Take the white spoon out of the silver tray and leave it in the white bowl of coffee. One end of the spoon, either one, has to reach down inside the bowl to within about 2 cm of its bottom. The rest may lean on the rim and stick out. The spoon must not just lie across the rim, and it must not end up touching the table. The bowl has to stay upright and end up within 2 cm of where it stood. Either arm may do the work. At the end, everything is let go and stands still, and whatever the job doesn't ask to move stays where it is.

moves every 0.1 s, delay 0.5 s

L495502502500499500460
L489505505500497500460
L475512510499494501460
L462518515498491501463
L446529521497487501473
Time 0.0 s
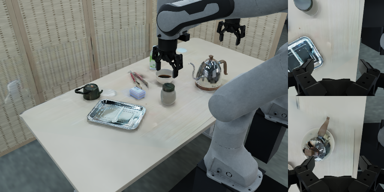C534 R613631569503600495569494428085e693542488 L524629484501600498568497427085e604543400

L433537526496484500483
L427545530495483500493
L424550532494482500500
L425556532494482500500
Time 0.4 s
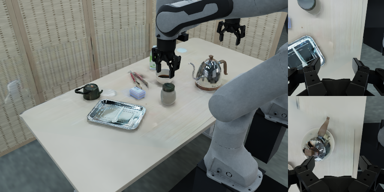C534 R613631569503600495569494428085e693542488 L520631486499600499571500429051e601541404

L428559532494482500500
L432565531495482500500
L436568529495482501500
L445567525496483501500
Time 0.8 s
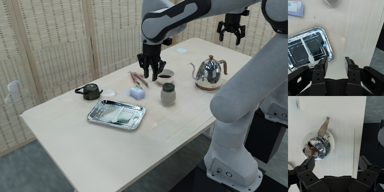C534 R613631569503600495569494428085e693542488 L505638491497600499580501440034e590536416

L454565521496485501500
L465554515497488501500
L473544511497490501500
L480530507498493501500
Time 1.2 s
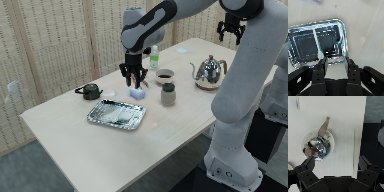C534 R613631569503600495569494428085e693542488 L486654499497600495589500455034e569536434

L485520505498495501500
L489511503499497501500
L491506502
L493504501
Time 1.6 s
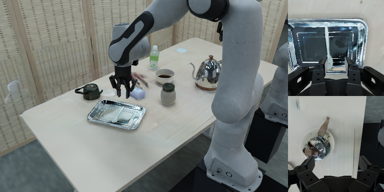C534 R613631569503600495569494428085e693542488 L475673505498600491595499469034e552542447

L494504501
L494505500
L495505500
L495505500
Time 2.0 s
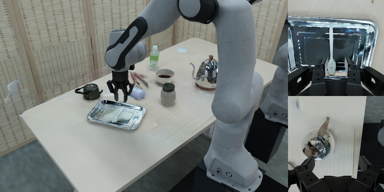C534 R613631569503600495569494428085e693542488 L472677506499600491596499472034e547545451

L496504501
L498503501
hold
hold
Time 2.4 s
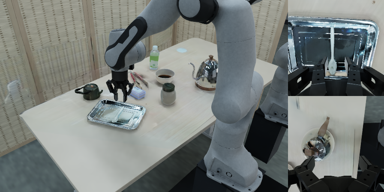C534 R613631569503600495569494428085e693542488 L472677506498600491596499472034e547545451

hold
L501498500
hold
hold
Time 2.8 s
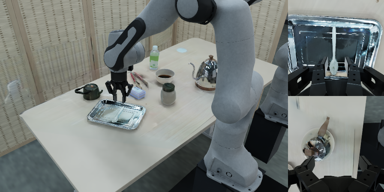C534 R613631569503600495569494428085e693542488 L471678506498599490596499473034e546546452

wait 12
L502500499
L502500499
L500508499
L499515498
L497526499499501500500
L496534500
L495532502
L495532503
L495529504
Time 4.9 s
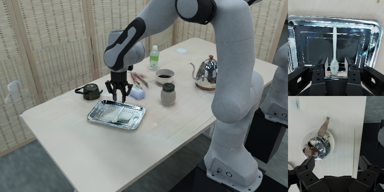C534 R613631569503600495569494428085e693542488 L471678506498599490596500473034e546546452

L494524504
L494522504
L494520504
L493518505
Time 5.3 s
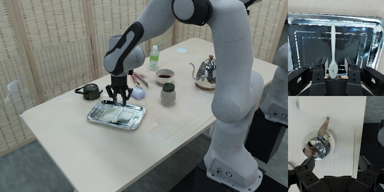C534 R613631569503600495569494428085e693542488 L471684505498599489596499472034e543548454

L493516505
L493516505
L493516505
L493514505
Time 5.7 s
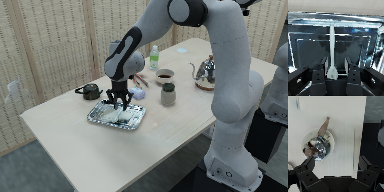C534 R613631569503600495569494428085e693542488 L471690505498599489596499472034e541550456

L493513505
L493511506
L493510506
L492509506
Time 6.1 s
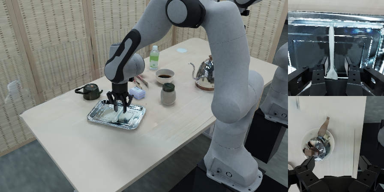C534 R613631569503600495569494428085e693542488 L471693505498599489596499472034e539551457

L492508506501501501466
L492508505501501501466
L492508505501501501470
L494507504501500501480
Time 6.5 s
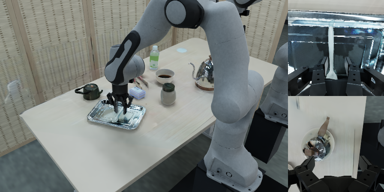C534 R613631569503600495569494428085e693542488 L471694504498599489596499472034e539552458

L497507503500500500490
L500508501
L500507501
L501507501
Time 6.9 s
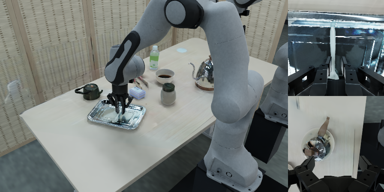C534 R613631569503600495569494428085e693542488 L471695505497599489596499472015e538552458

L501507501
L501507501
L501507501
L501507501
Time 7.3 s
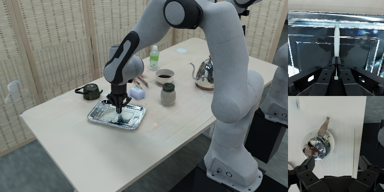C534 R613631569503600495569494428085e693542488 L469695506497599490596500472001e538553458

L501507501
L501507501
L501507501
L501507501
L501507501
L501507501
L501507501
L501507501
L501503501
L501499501
L501498501500500499526
L501497500500500499526
L501498500500500499523
L501497500500500499514
L501496501
L501495501
L501495501
L502496500
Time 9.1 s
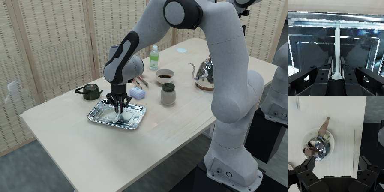C534 R613631569503600495569494428085e693542488 L469695506497599490596500472024e538553458

L502497499
L503497499
L503497499
L502497499
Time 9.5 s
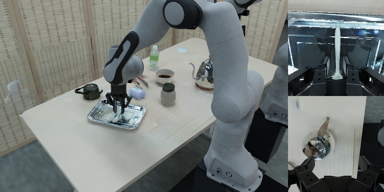C534 R613631569503600495569494428085e693542488 L469695506497599490596500472028e538553458

L501497499
L501498499
hold
hold
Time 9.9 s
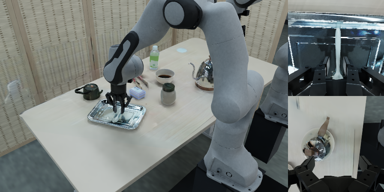C534 R613631569503600495569494428085e693542488 L469695506497599490596500471028e538553458

hold
hold
hold
hold
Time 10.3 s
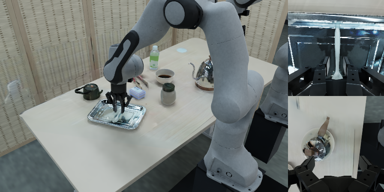C534 R613631569503600495569494428085e693542488 L469694506497599489596500471028e538553458

hold
hold
hold
L502503499
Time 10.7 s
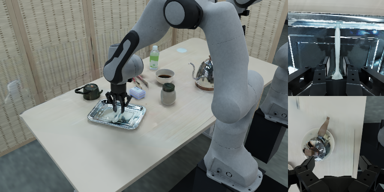C534 R613631569503600495569494428085e693542488 L469694506497599490596500472028e538553458

L502505499
L502507499
L501508500
L499508501
L498509502
L497509503
L496510503
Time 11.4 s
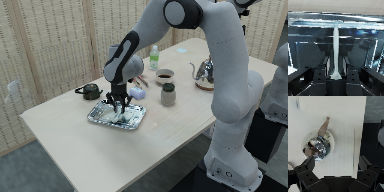C534 R613631569503600495569494428085e693542488 L470694506498599489596499472028e538553458

L496510504
L496510504
L495510504
L495510505
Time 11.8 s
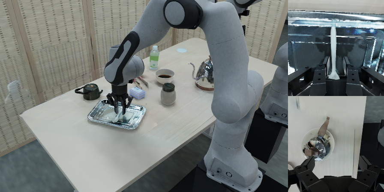C534 R613631569503600495569494428085e693542488 L471695505499599489596498472028e538553458

L495510505
L495510505
L494509505
L500500500500500500500
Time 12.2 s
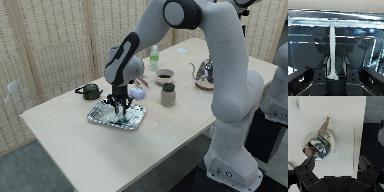C534 R613631569503600495569494428085e693542488 L471696505499599489596498472028e538553458

hold
hold
hold
L498500501501500501500
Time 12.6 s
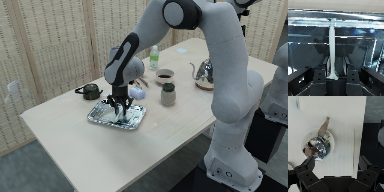C534 R613631569503600495569494428085e693542488 L471697505499599489596498471028e537553458

L497499502501500502500
L496500504
L494500505
L494500505
L494500505
L494500505
L494500505
L494500505
L495500504
L497501502
L498502501
L499502500
L499502500
L499503500
L499502500
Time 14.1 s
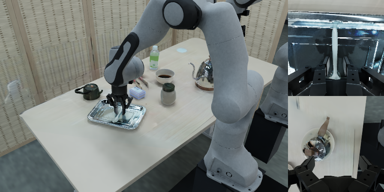C534 R613631569503600495569494428085e693542488 L470696506498599490596499471028e537553458

L499502500
hold
hold
hold
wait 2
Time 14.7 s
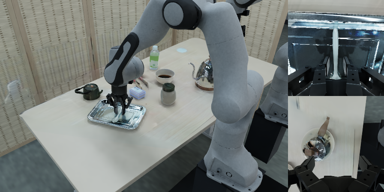C534 R613631569503600495569494428085e693542488 L470696506498599490596499471028e537554459

hold
L500500499500500500472
L500501500500500500472
L500501500500500500476
L500501500500500500486
L501501499500500500492
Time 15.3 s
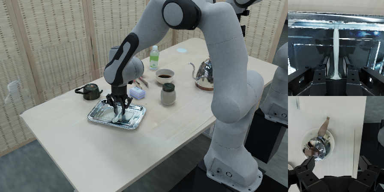C534 R613631569503600495569494428085e693542488 L470697506497599490596500472028e537554459

L501501500500500500492
L501501500500500500492
hold
L501494500
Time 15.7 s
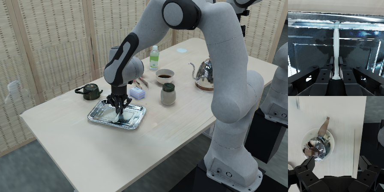C534 R613631569503600495569494428085e693542488 L470697506497599490596500472008e537554459

L501487500
L501470500
L501453499500502500492
L506430503501505499492
L512413507501508498492
L527412522501510497492
L540418534502511496492
L554442549502512496492
L562463558502512495492
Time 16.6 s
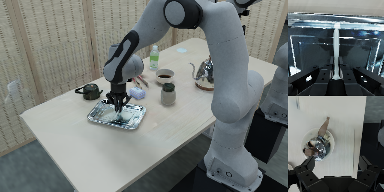C534 R613631569503600495569494428085e693542488 L468692507496599490596501471008e539552457

L565483562502512495492
L564494564501510494492
L561499564501510494492
L558500565501509495492
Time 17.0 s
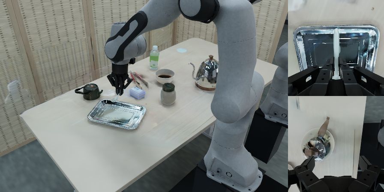C534 R613631569503600495569494428085e693542488 L472669514494599491593503464008e549544451

L556500566501509495492
L556500567501509495492
L555500568500509495492
L554500568500509495492
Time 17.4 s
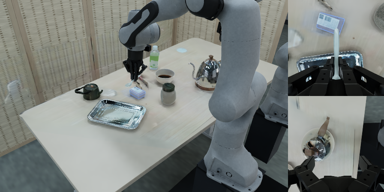C534 R613631569503600495569494428085e693542488 L493663536494600495587503450008e556543454

L553500569500509495492
L552500569500510496492
L547499563499509497492
L541499558499508497492
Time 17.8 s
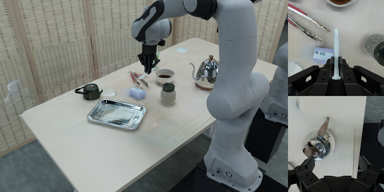C534 R613631569503600495569494428085e693542488 L508663554495600498582503442008e557545461

L530498546499506498492
L522497537499505498492
L512496524498503498492
L507495516498502499492
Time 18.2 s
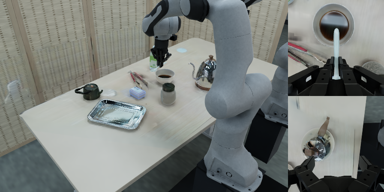C534 R613631569503600495569494428085e693542488 L527664577498600501575502434008e557552471

L503494508
L502493504
L502493501
L502492500
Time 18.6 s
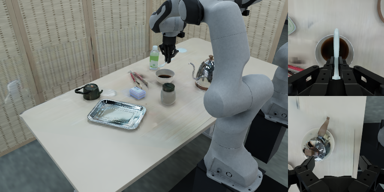C534 R613631569503600495569494428085e693542488 L536665588499600501571502430008e557557478

L502492500
L502492500
L502493500
L501496500
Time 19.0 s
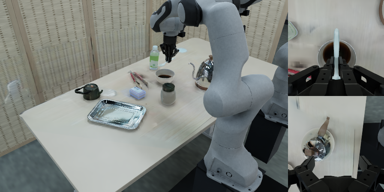C534 R613631569503600495569494428085e693542488 L537666591499600501570502429008e557559481

hold
hold
hold
hold
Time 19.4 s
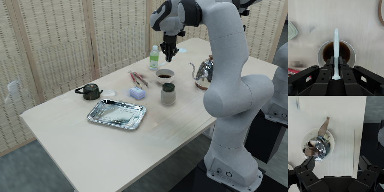C534 R613631569503600495569494428085e693542488 L537665591499600500570501429008e557559481

hold
hold
hold
hold
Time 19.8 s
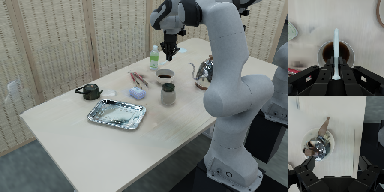C534 R613631569503600495569494428085e693542488 L537664591499600500570500429008e557559481

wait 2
L502503501504501496492
L502507502507501493492
L503512503512501488492
L504517502515500484492
L504520499516499482492
L504521498517499482492
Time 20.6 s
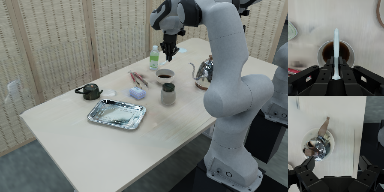C534 R613631569503600495569494428085e693542488 L537664591500600500570500429008e557559481

L505520497517499483492
L506519498518499483492
L506519498518499483492
L505519497518499484492
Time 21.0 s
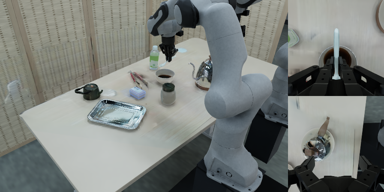C534 R613631569503600495569494428085e693542488 L537667593511599509569499428008e553560479

L504519497517498484492
L504520497516498485492
L503516497511498490492
L503515497507498494492
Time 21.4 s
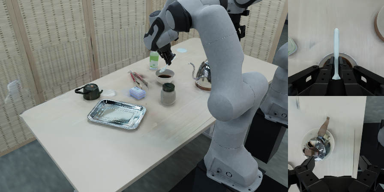C534 R613631569503600495569494428085e693542488 L538673594531591527569499428008e543562475

L505514498503498498492
L506513499
L506512499
L505513498
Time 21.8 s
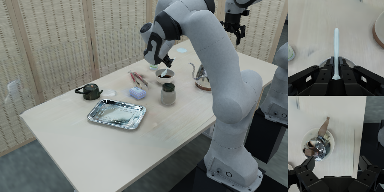C534 R613631569503600495569494428085e693542488 L538676594543581540569499428008e535565472

L504515498
L504514498
L504512498
L503509498
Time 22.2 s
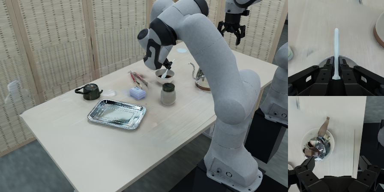C534 R613631569503600495569494428085e693542488 L538679594546578542569499428008e531568472

L503507498
L503506498
L502505497
L501503497
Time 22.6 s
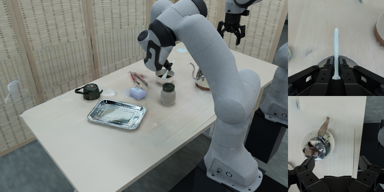C534 R613631569503600495569494428085e693542488 L538681594546578543569498428008e530569472

L499501497
L498500498
L498498498
L499498499
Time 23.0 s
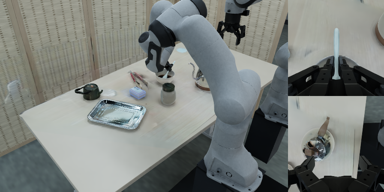C534 R613631569503600495569494428085e693542488 L539682594546577544570499429008e530570473

L499497499
L500497499
L500498499
hold
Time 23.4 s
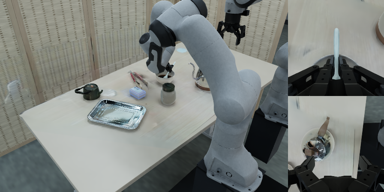C534 R613631569503600495569494428085e693542488 L540684594545578544570499429008e530570473

hold
L501500498
hold
hold
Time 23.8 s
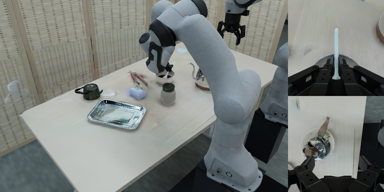C534 R613631569503600495569494428085e693542488 L539683594545578544570500429008e530570473

hold
hold
L500500500500501499518
L500500500500501499518
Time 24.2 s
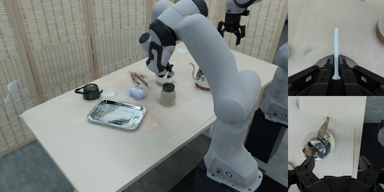C534 R613631569503600495569494428085e693542488 L539683594545578544570500429008e531569473

L500500500500501499517
L500500500500500500508
hold
hold
hold
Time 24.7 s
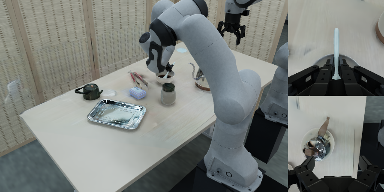C534 R613631569503600495569494428085e693542488 L539683593545578544570500429013e531569473

hold
hold
hold
hold
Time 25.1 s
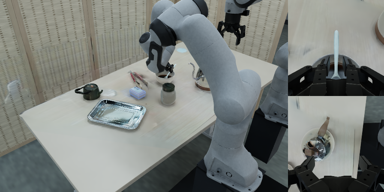C534 R613631569503600495569494428085e693542488 L539683593545578543570499429026e531569473

L500490501499500502500
L500481501497500504500
L500471500492500508500
L500464499487500513500
L500460499483500517540
L500458500482499518540
L499459500482499519540
L497462500482498519540
L494466499482498518537
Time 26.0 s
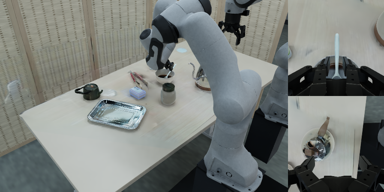C534 R613631569503600495569494428085e693542488 L539678593541582539569500428026e536564473

L493469500483498518527
L493481502488498513518
L493493503492498508509
L493503503496498505500
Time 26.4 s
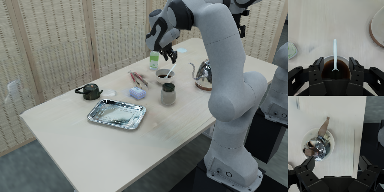C534 R613631569503600495569494428085e693542488 L540666593528592526569500427053e548557473

L492509502497498503500
L493509502497498503500
L495509503498499502500
L498507505
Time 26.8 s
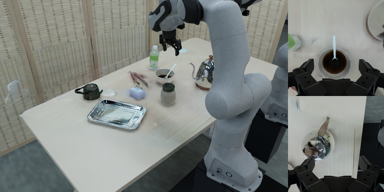C534 R613631569503600495569494428085e693542488 L540655592514598512569500427085e556554474

L499505506
L500503505
L499501503
hold
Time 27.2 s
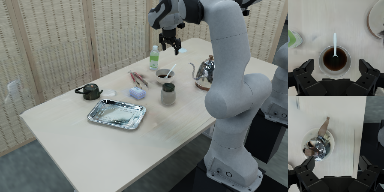C534 R613631569503600495569494428085e693542488 L539655591511599510570500428085e556554474

hold
L500498499
L500499498
L501499498
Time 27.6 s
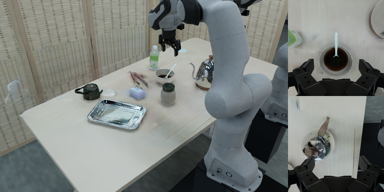C534 R613631569503600495569494428085e693542488 L539657593510599510570500428085e556555476

L501499498
L501499498
L501499498
L501499498
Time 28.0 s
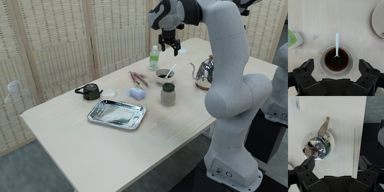C534 R613631569503600495569494428085e693542488 L538656593510599510570500428085e556556476

L501499498
L501499498
L501499498
L501499498
L501499498
L501499498
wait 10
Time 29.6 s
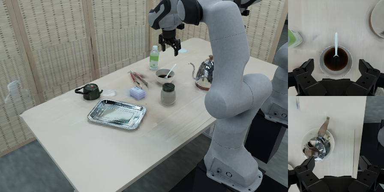C534 R613631569503600495569494428085e693542488 L539656592510599509570500428085e556555476

done
